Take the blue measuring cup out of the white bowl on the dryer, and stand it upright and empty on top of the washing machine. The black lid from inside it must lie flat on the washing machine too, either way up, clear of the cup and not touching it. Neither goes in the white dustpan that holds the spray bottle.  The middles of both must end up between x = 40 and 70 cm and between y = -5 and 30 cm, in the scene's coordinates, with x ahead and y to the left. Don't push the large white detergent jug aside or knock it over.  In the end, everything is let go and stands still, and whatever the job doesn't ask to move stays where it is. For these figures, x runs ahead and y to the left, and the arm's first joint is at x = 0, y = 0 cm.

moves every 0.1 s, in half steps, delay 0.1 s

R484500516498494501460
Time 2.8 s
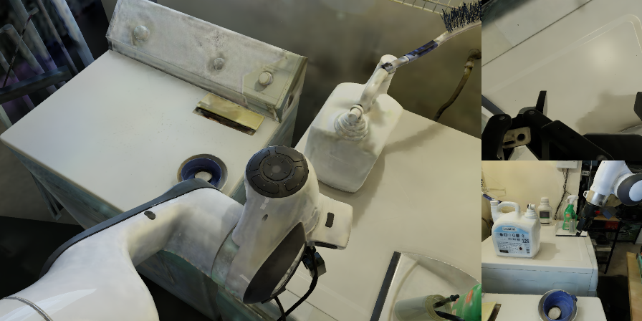C554 R526667318521597514457497590088e444556224

R467500531498488501460
R436500561493472504460
R411500588490456506465
R388498609486438508476
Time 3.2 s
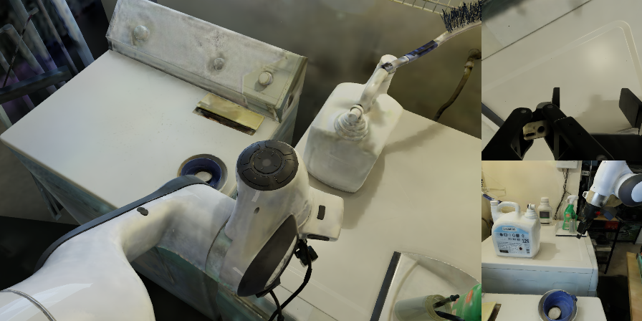C554 R521667322520597514451497587058e445556225

R378498619481424511486
R376500623478414511500
R375500626477410512500
R379502628475408513500
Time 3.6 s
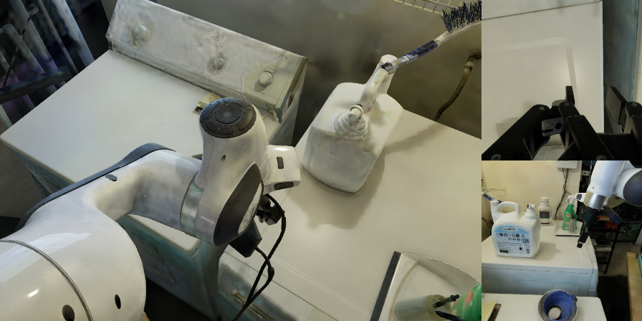C554 R503667338512598512423502563039e449557230

R381504629475408513500
R388510628478418511500
R393518625480428510500
R410524607484446508500
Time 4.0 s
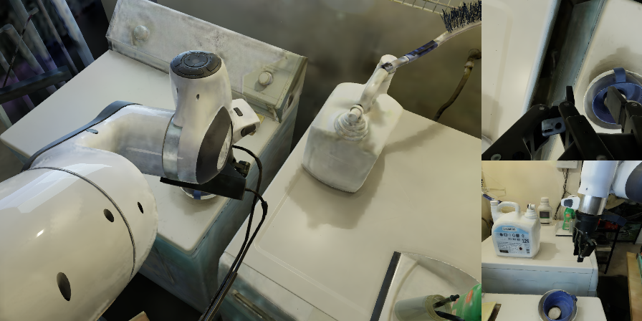C554 R484667355504600506403502525039e457559241

R424528592488462507500
R445526572491478505500
R461522556494486501500
R478512537496492500500
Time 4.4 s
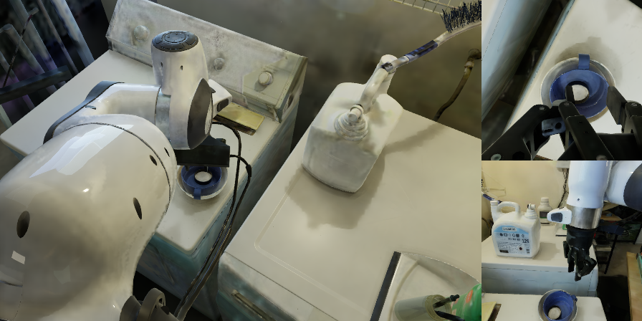C554 R471672369499600502400499505039e464564253

R489504521
R496496509
R499494503
R500492500
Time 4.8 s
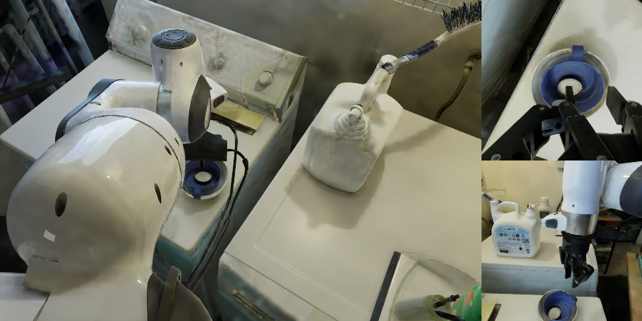C554 R470673371498600502400498504039e466566257

R499494498
R497496499
hold
hold
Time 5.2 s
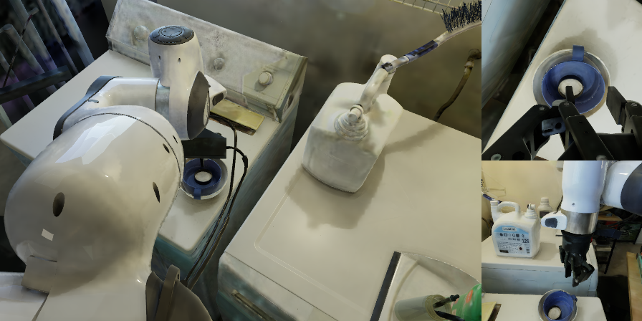C554 R470672371499600500400499503039e466566257

hold
hold
hold
hold
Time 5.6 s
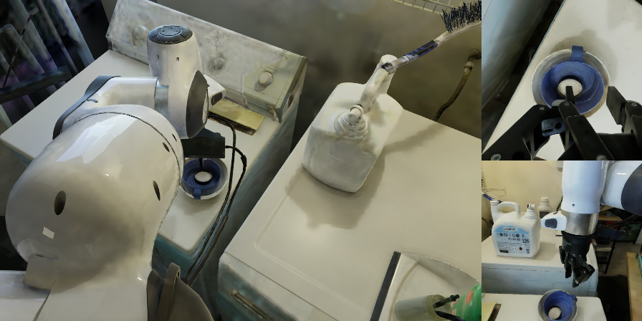C554 R470672371499600500400499503039e466567258

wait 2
R502518492497502502500
R502538485491506505500
R503572470483510510500
R505598462476514514500
R504604467480512514500
R503602477486510511500
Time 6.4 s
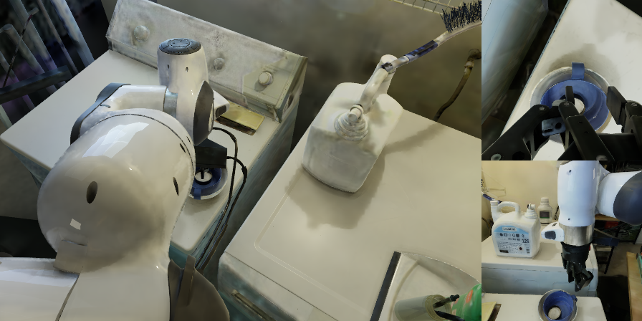C554 R470682367496600492400497508039e469569261

R499582491493506509500
R498564501
R501546509
R501536509
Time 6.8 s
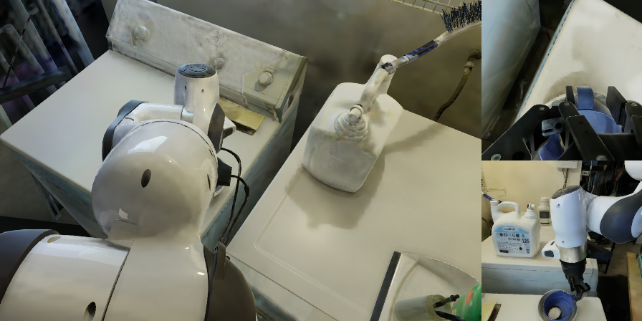C554 R470694363491598485401493511039e473574266

R502522508
R502512508
R502506508
R502504508505500497500
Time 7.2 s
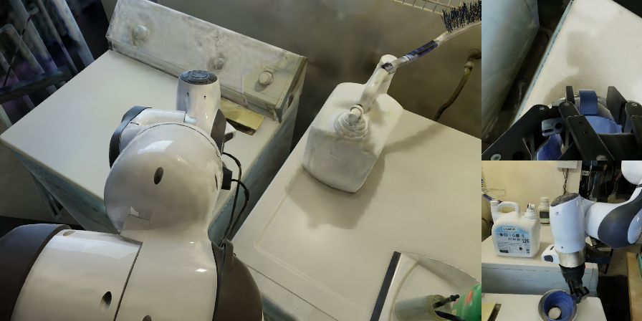C554 R470698363490598485401492511039e474575267

R502502508
R502502508
R502502503
R503502501
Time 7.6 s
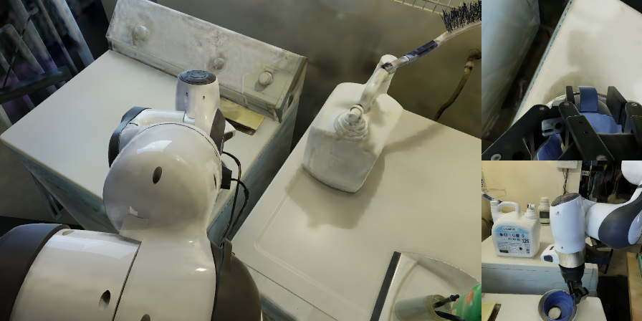C554 R470698365491599486401493511039e474575267

hold
R500502496
R499502494
R499500494
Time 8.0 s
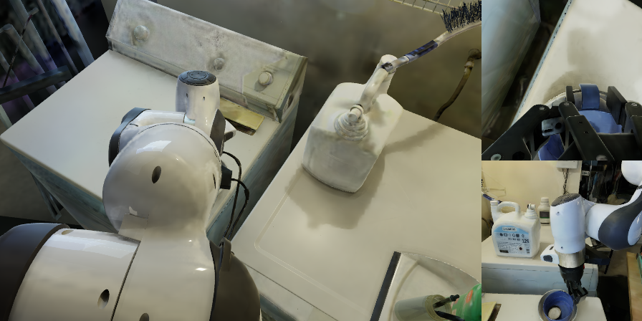C554 R470698365491599487401493511039e474575268

R500498496
R501496497
R501496497
R501496497
R501496497500500500460
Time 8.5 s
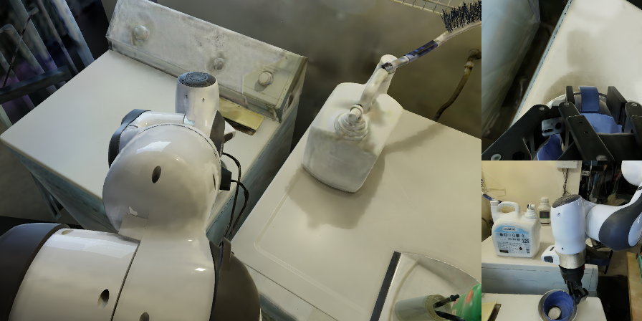C554 R470698365491599487401493511039e474575268

R501496497500500500460
R501496497500500500464
R501498497500500500474
R502498499500500500483
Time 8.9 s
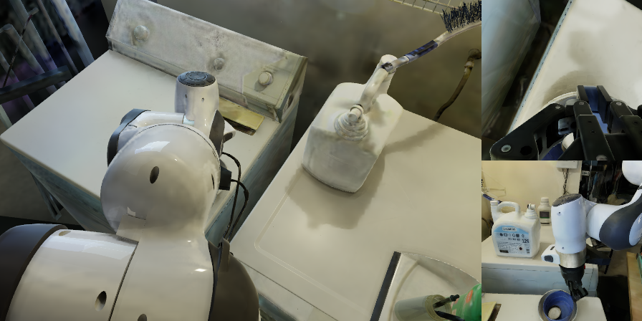C554 R470698365492599487401493511016e473575267

R500500500500500500484
R500478500500500500484
R500456500
R500414500
R500380496
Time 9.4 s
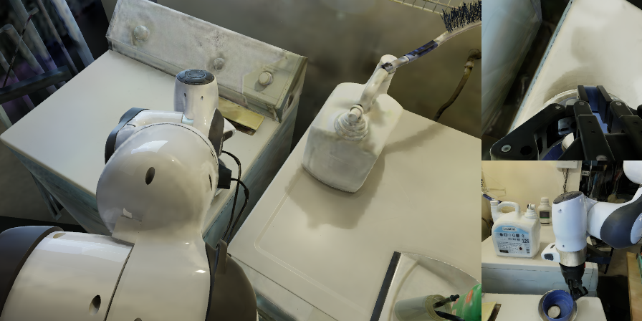C554 R471695365493599488401495511016e472573265

R509366488
R518364480497500507490
R530396473496498509490
R539430468497498511490
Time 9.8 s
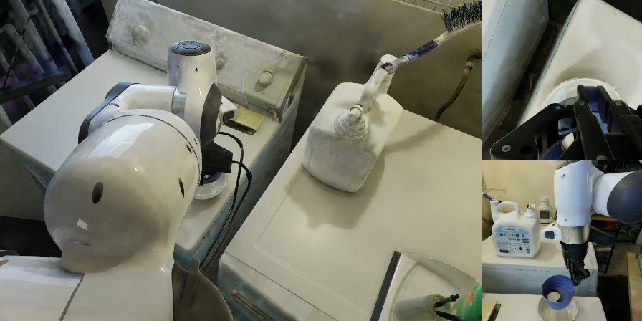C554 R474678364496599489401497512016e469568259

R525464476497498511490
R507486484497496511490
R492498491496496509490
R483500491496496509490
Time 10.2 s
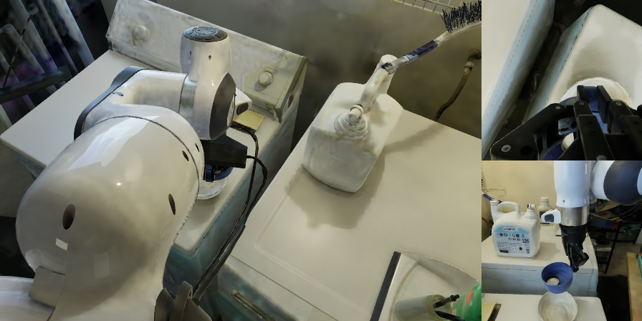C554 R480672361495599489401497513016e468566255

R483498494496496509490
R484498496496496509490
R487496498498496508490
R494496501499498505490
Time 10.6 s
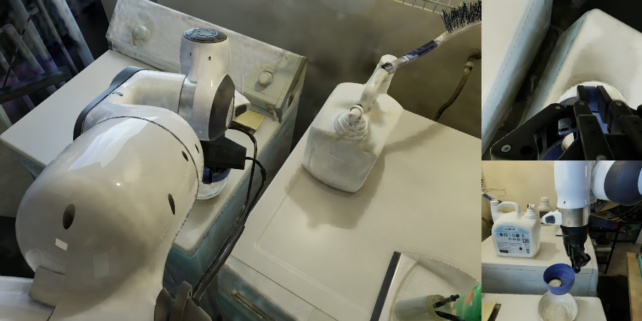C554 R478672360494599488401495512016e468566255

R499496503
R502498503
R501498506
R501498506
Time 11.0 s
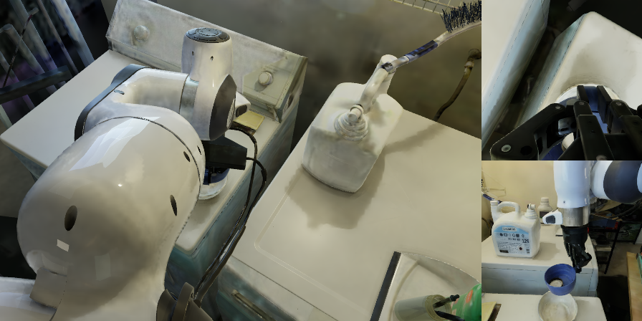C554 R478672359492599487401493511016e468566255

R499500505
R500502504
R499504503
R499504503
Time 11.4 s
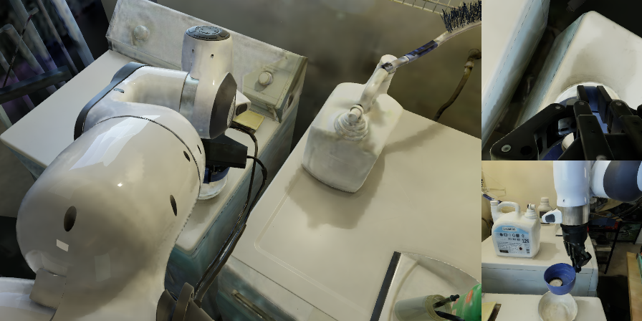C554 R478671360492599487401493511016e468566255

R499504503
R499504503
hold
hold
hold
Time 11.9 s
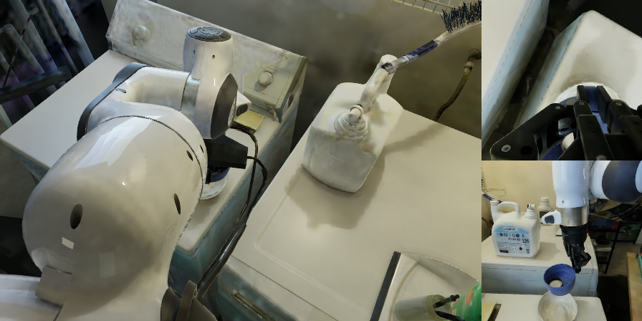C554 R478672360491599487401493511016e468566255

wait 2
R519500484
R534500468
R567502437503500498490
R594504407507500496490
R615504380510500494490
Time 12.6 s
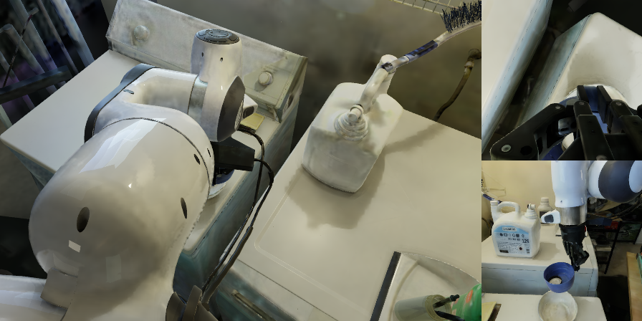C554 R482672358491599487401492511016e469565254

R626502367514500489490
R628500359515500486490
R626500355517500485490
R623500355517500485490
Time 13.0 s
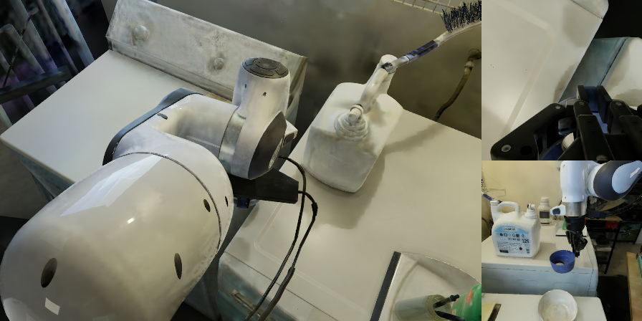C554 R502673342492599491401493512016e466561245

R621502356517500485490
R608508368514498489490
R594514381513498490490
R568526408509498492490
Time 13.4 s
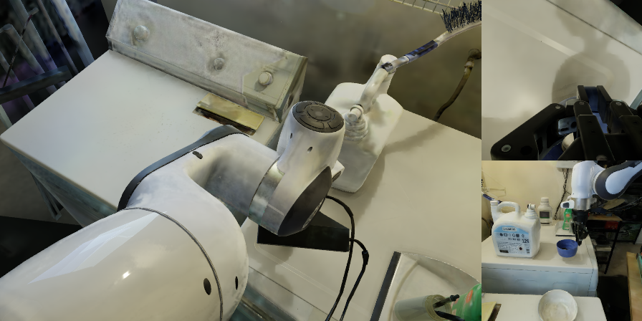C554 R521674323496600496401497512016e461558236

R550534431508498493490
R527538456506498494490
R514540473506498494490
R507536484506498494490
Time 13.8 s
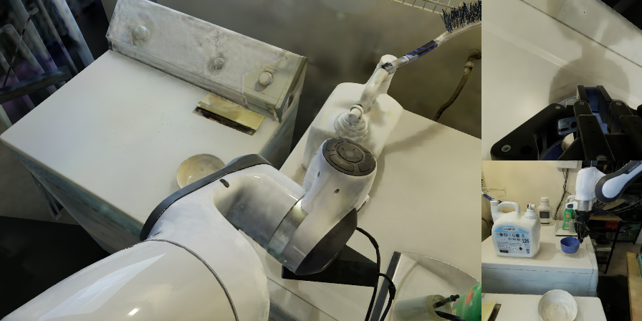C554 R528679314497600497401498512016e461558234

R506532490504498495490
R507524491504498495490
R508514493504498495490
R508508493504498495490
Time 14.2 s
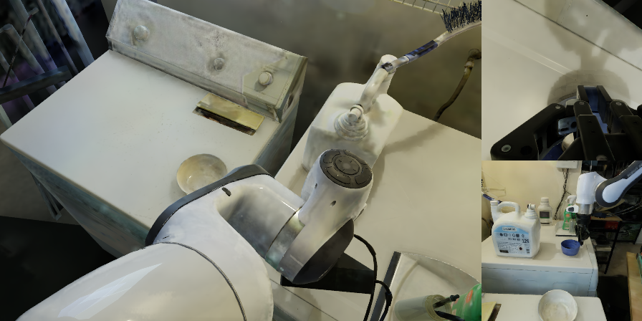C554 R528683313498600498401498512016e462558235

R508506493504498495490
R508506493504498495490
R508506493504498495490
R504504491
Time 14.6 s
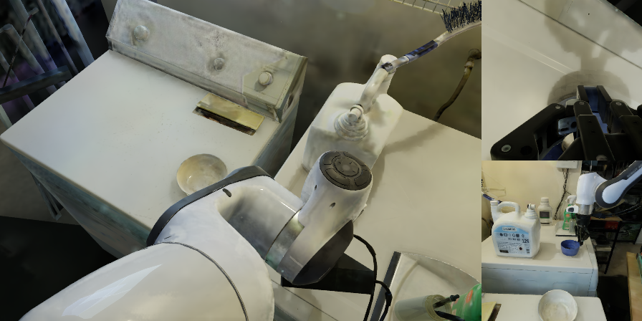C554 R529683313498600499401498511016e462558235

R502502492
R499500491
R498500492
R496500493
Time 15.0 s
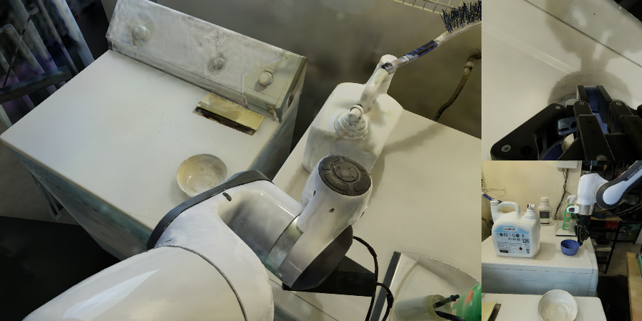C554 R530684313500600500401500511016e462558235

R497500495
R498500497
hold
hold
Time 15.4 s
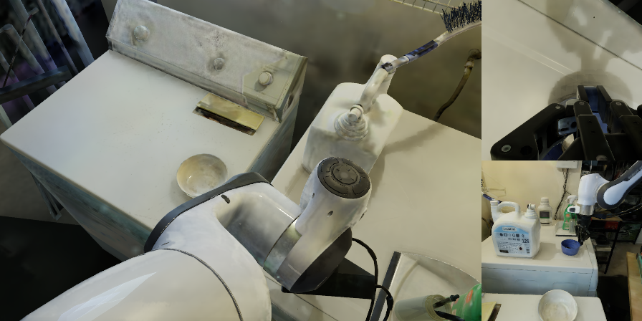C554 R530684312500600500401500511016e462558234

hold
R498500501498500501514
R498500501498500501510
R498500501498500501510
hold
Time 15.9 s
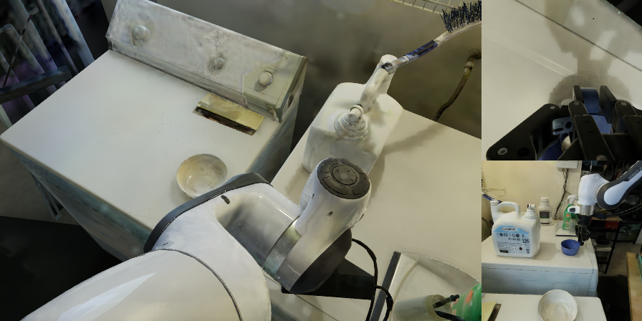C554 R529684312500600500401500511026e462558234

R501472502
R500448500
R503430510500526500500
R507420524500550500500
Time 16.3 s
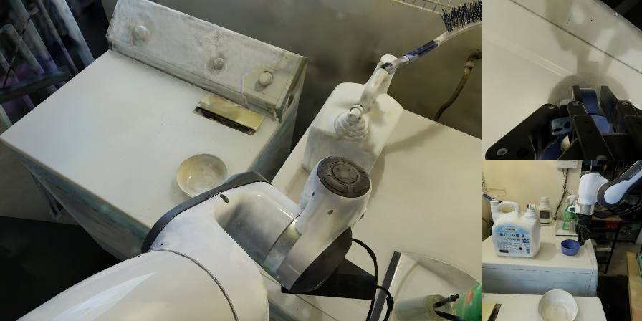C554 R529682312500600499401500512026e461558234

R510438536500576500500
R512462547501592502500
R510484552501600502500
R511498554499604503500
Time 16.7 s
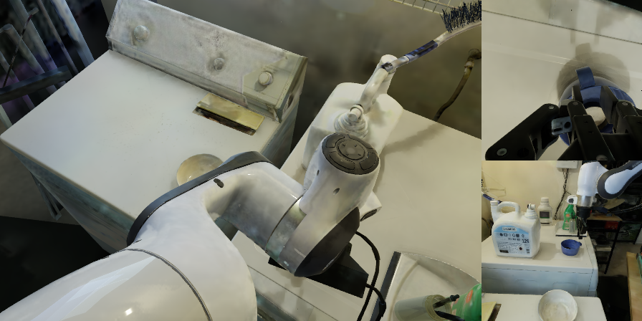C554 R530673315501600501411500545026e458557232

R515506556498606504500
R521508559498606504500
R525508562497598502500
R528508562497590502500
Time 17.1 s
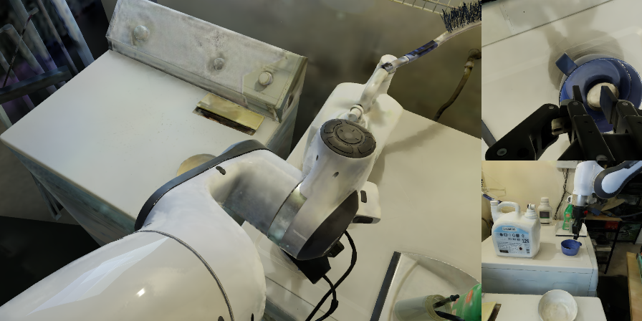C554 R530673322500600502445498583026e461558235

R523508547495560503500
R519506533494536501500
R514504520494518501500
R513502513496510500500
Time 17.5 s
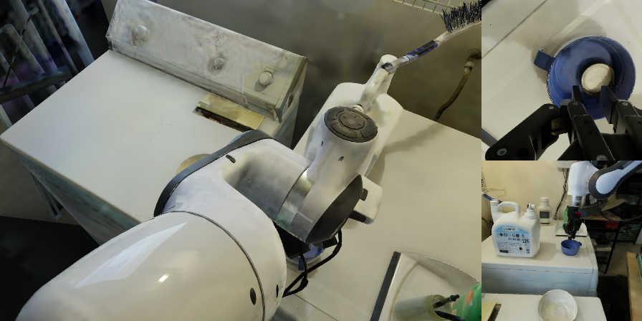C554 R532674328499600502471498596026e466559238

R509502511496506500500
R508502509496504500500
R507502508
R506502506
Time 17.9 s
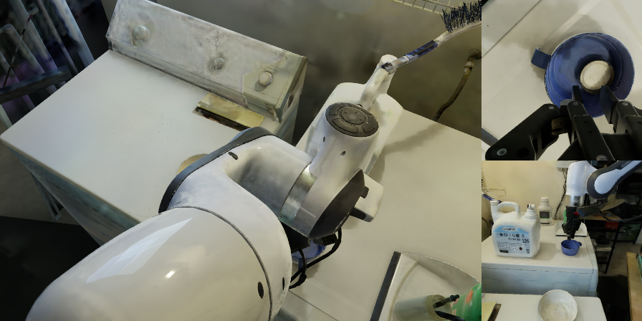C554 R533673328499600501474499597026e467560239

R505502501
hold
hold
hold
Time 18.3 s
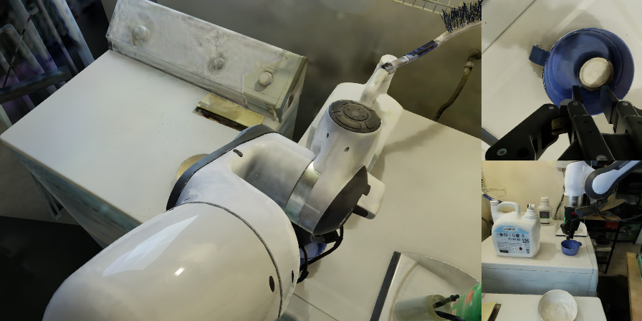C554 R534674329499600500475500597026e469560240

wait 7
R498518497
R499540494
R500562496
R502582499
R505582504
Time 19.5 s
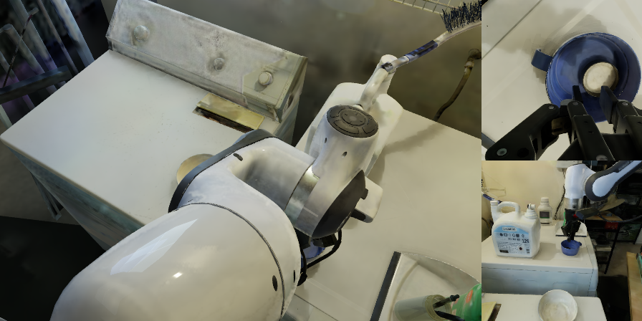C554 R533678328498600499474501597026e470561241

R504576507
R504562507
R505548509
R505532509
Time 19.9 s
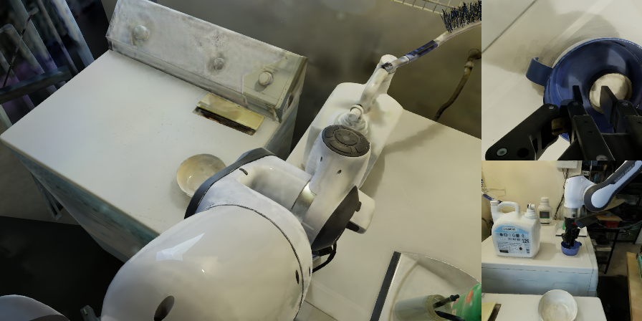C554 R533687328498600498474501596026e474562243

R506522506504502495500
R506514506504502495500
R504512507
R503510505
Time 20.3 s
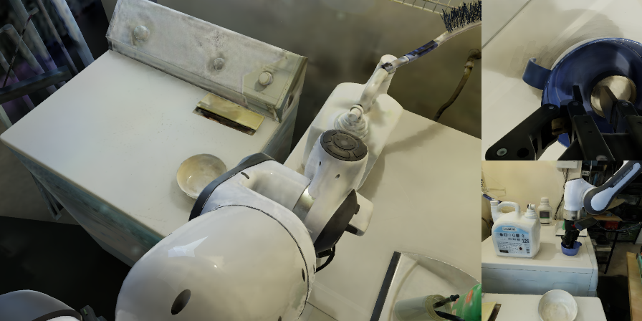C554 R533689328498600498473501596026e475563244

R503510505
R502510503
R501508502
R501504502
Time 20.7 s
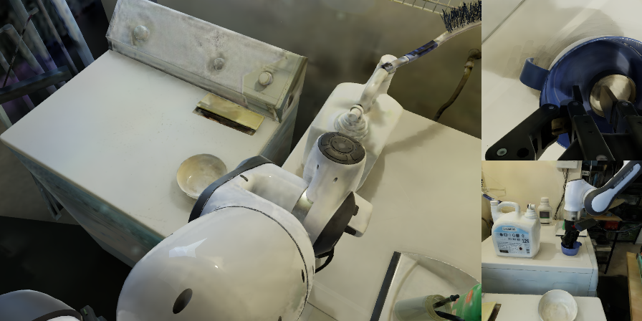C554 R534690328500600500474500597026e475563244

hold
hold
hold
hold
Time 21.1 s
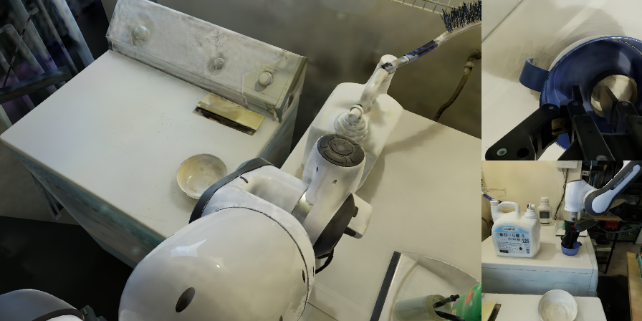C554 R534691328500600500474500597026e475563244

hold
hold
R501500502500500500473
R501500502500500500474
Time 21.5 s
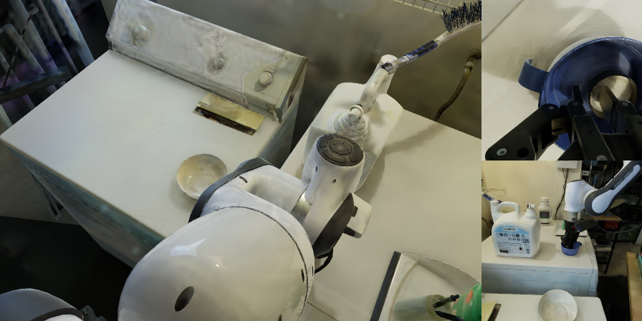C554 R534691328500600500474500597024e475563244

R501500502500500500477
R501498502500500500488
R501498502500500500495
R501498502500500500495
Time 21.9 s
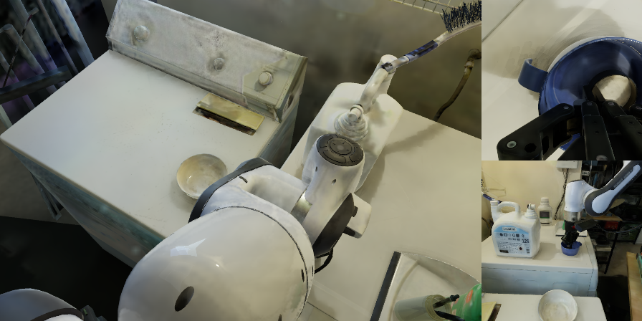C554 R534691328500600500474500597004e475563244

R501478502500500500495
R500458500
R500428500
R494404494
R497402488
R499410482
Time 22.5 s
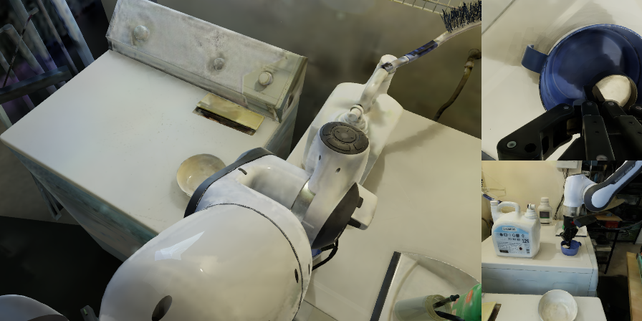C554 R536683330502600500475500597004e473562243

R496440481500500507495
R491466482500498507495
R487486487499498510496
R486494488499498510495
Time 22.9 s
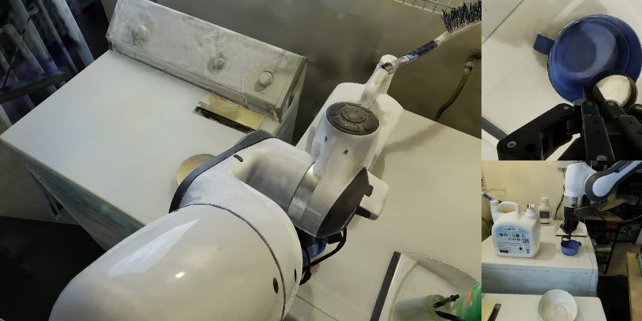C554 R537674329504600500476501597004e469560240

R485494490499498510495
R486494492501496509495
R490492492501498506495
R494492494
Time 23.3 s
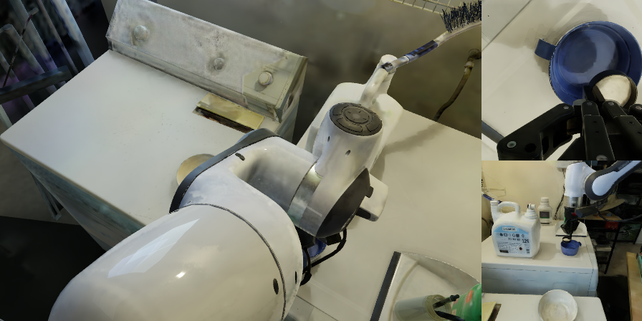C554 R536674328501600500475500597004e469560240

R497494495
R496496498
hold
hold
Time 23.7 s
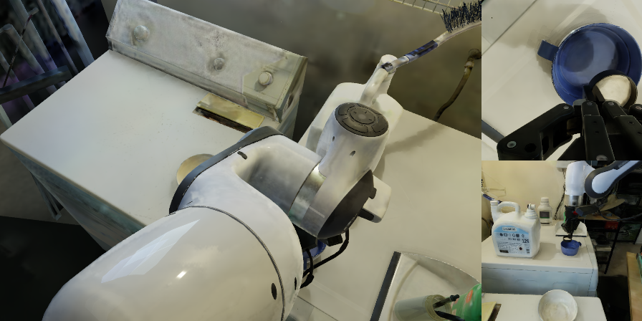C554 R536673328499600500475500597004e468560239

hold
hold
hold
R501502497
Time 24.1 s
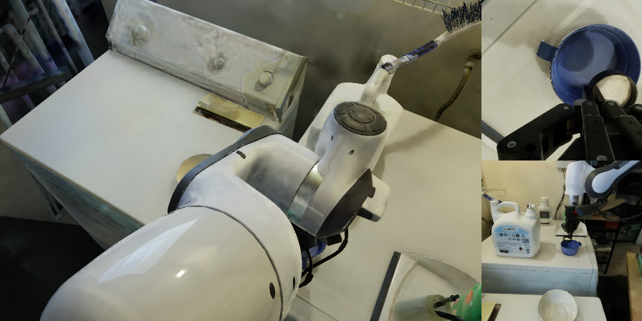C554 R535673328499600500474500597004e468560239

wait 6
R517500490
R536500478
R570500458
R600500441
R616510433
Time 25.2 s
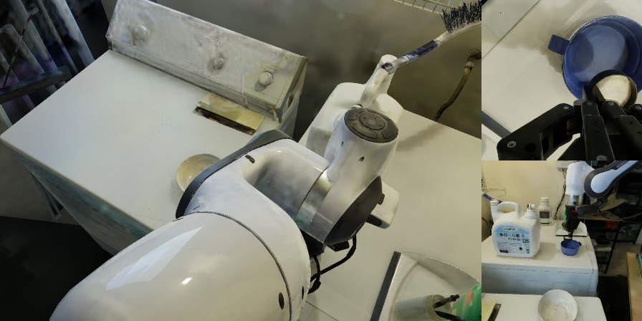C554 R540673324499600500476500597004e469560239

R623518436
R598546458
R577572480
R549584501
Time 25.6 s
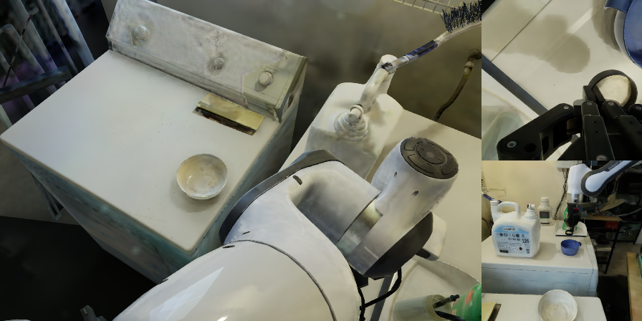C554 R554675312500600500477500597004e473561238

R534586510
R526574512499494498496
R522562510498494497496
R520548507498494497496
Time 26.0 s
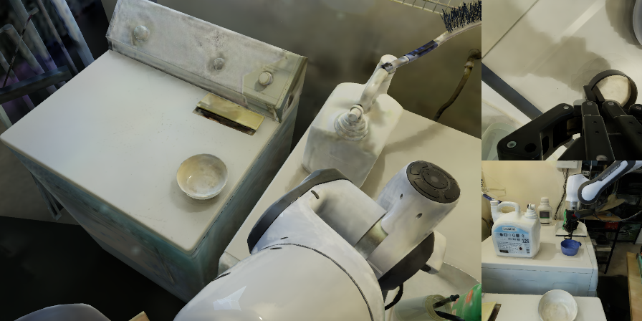C554 R557685312498600501477498597004e479563240

R520540507497494495496
R519528505497496495496
R519522505497496495496
R516518504497496495496
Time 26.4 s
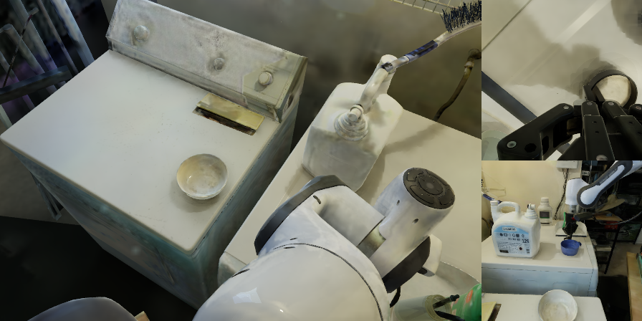C554 R557689312497600501476499597004e482564241

R519514505497496495496
R517514506497496495496
R517514506
R517514506
R517514506
R515514505
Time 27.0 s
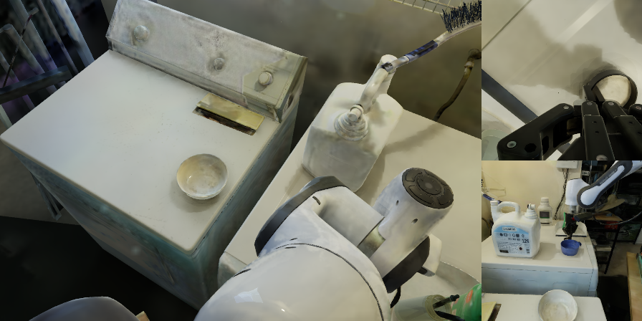C554 R558690312498600500475499597004e482565241

R511510507
R509506507
R506500506
hold
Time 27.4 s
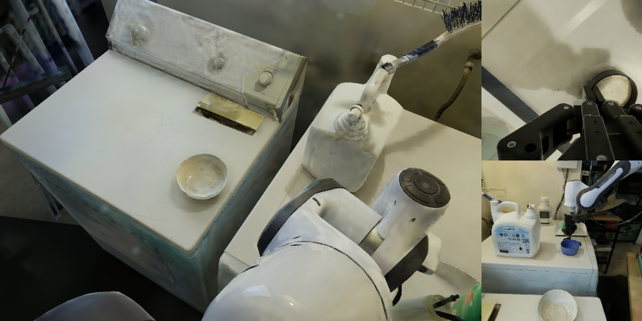C554 R560691313500600500474500596004e483565242

hold
hold
hold
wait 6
R498500497501500502522
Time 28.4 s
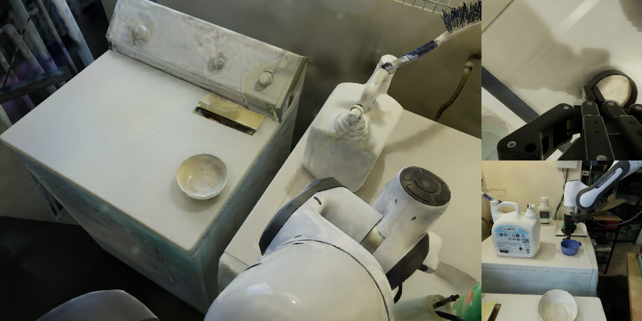C554 R560691313500600500474500597004e484566243

R498500497501500502522
R498500497501500502521
R496500498501500502511
R496482498
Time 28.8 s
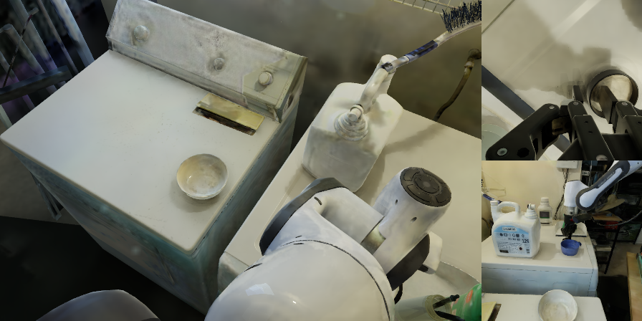C554 R560691313500600500474500597026e484566243

R497464499
R497430499
R497400499
R496384500
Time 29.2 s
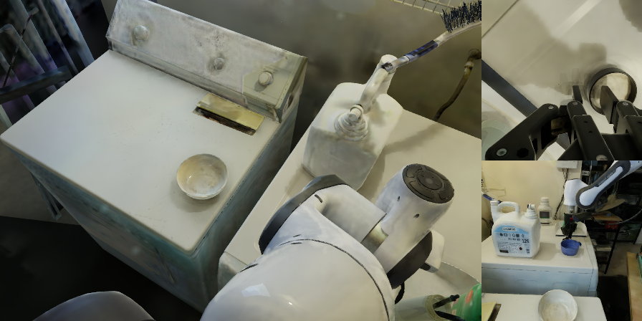C554 R560688312500600499475501597026e482565242

R494380501
R491396501
R491414501
R491446501
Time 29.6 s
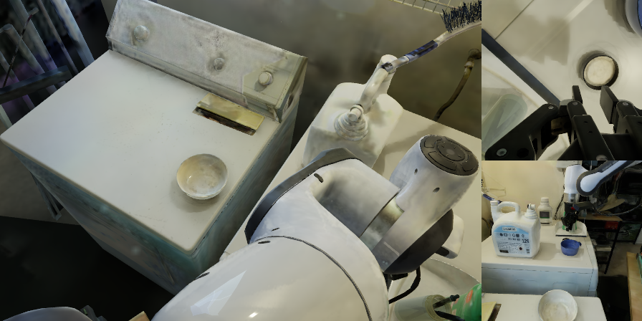C554 R560673312501600498475502597026e477562239

R494468501
R494484501
R495490503
R495492503
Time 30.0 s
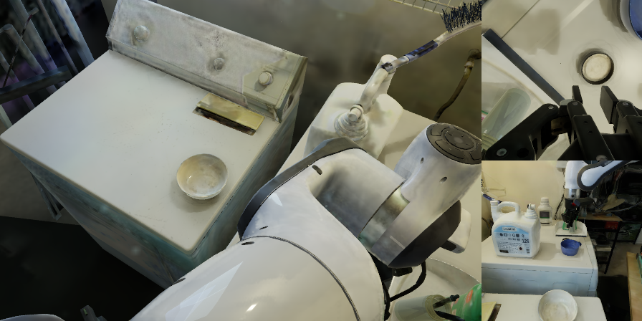C554 R560669312501600498475502597026e475561238

R495492503
R497490502
R497492502
R497492502
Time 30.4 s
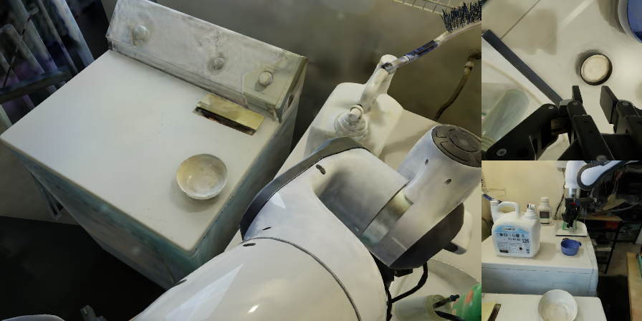C554 R560668312499600500475500597026e475561238

R497496502
hold
hold
hold
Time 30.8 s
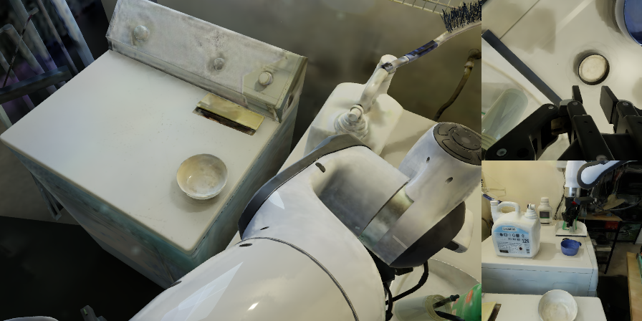C554 R560667313499600500474500597026e474561238

hold
hold
hold
hold
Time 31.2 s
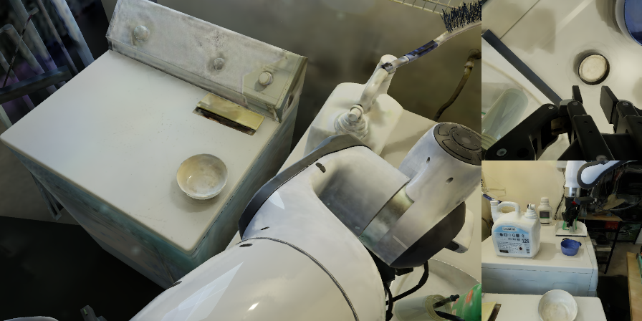C554 R560667313499600500474500597026e474561238

hold
hold
hold
hold
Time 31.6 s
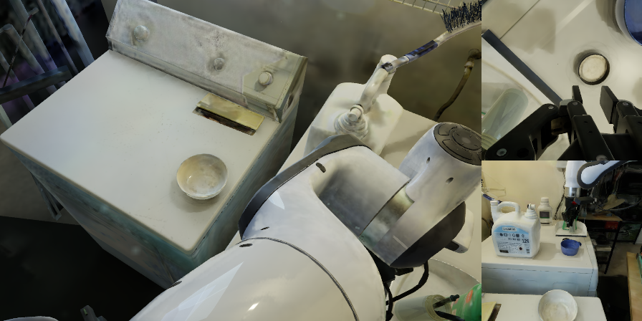C554 R560667313499600500474500597026e474561238

hold
hold
hold
hold
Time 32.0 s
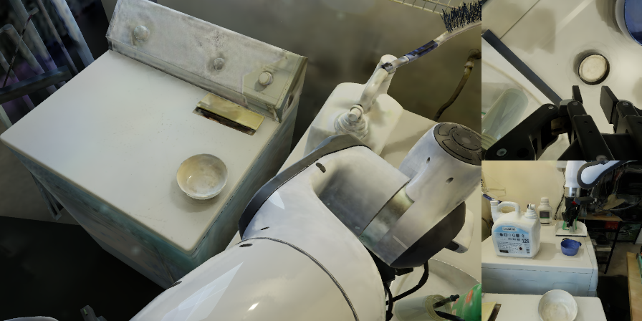C554 R560667313499600500474500597026e474561238

done
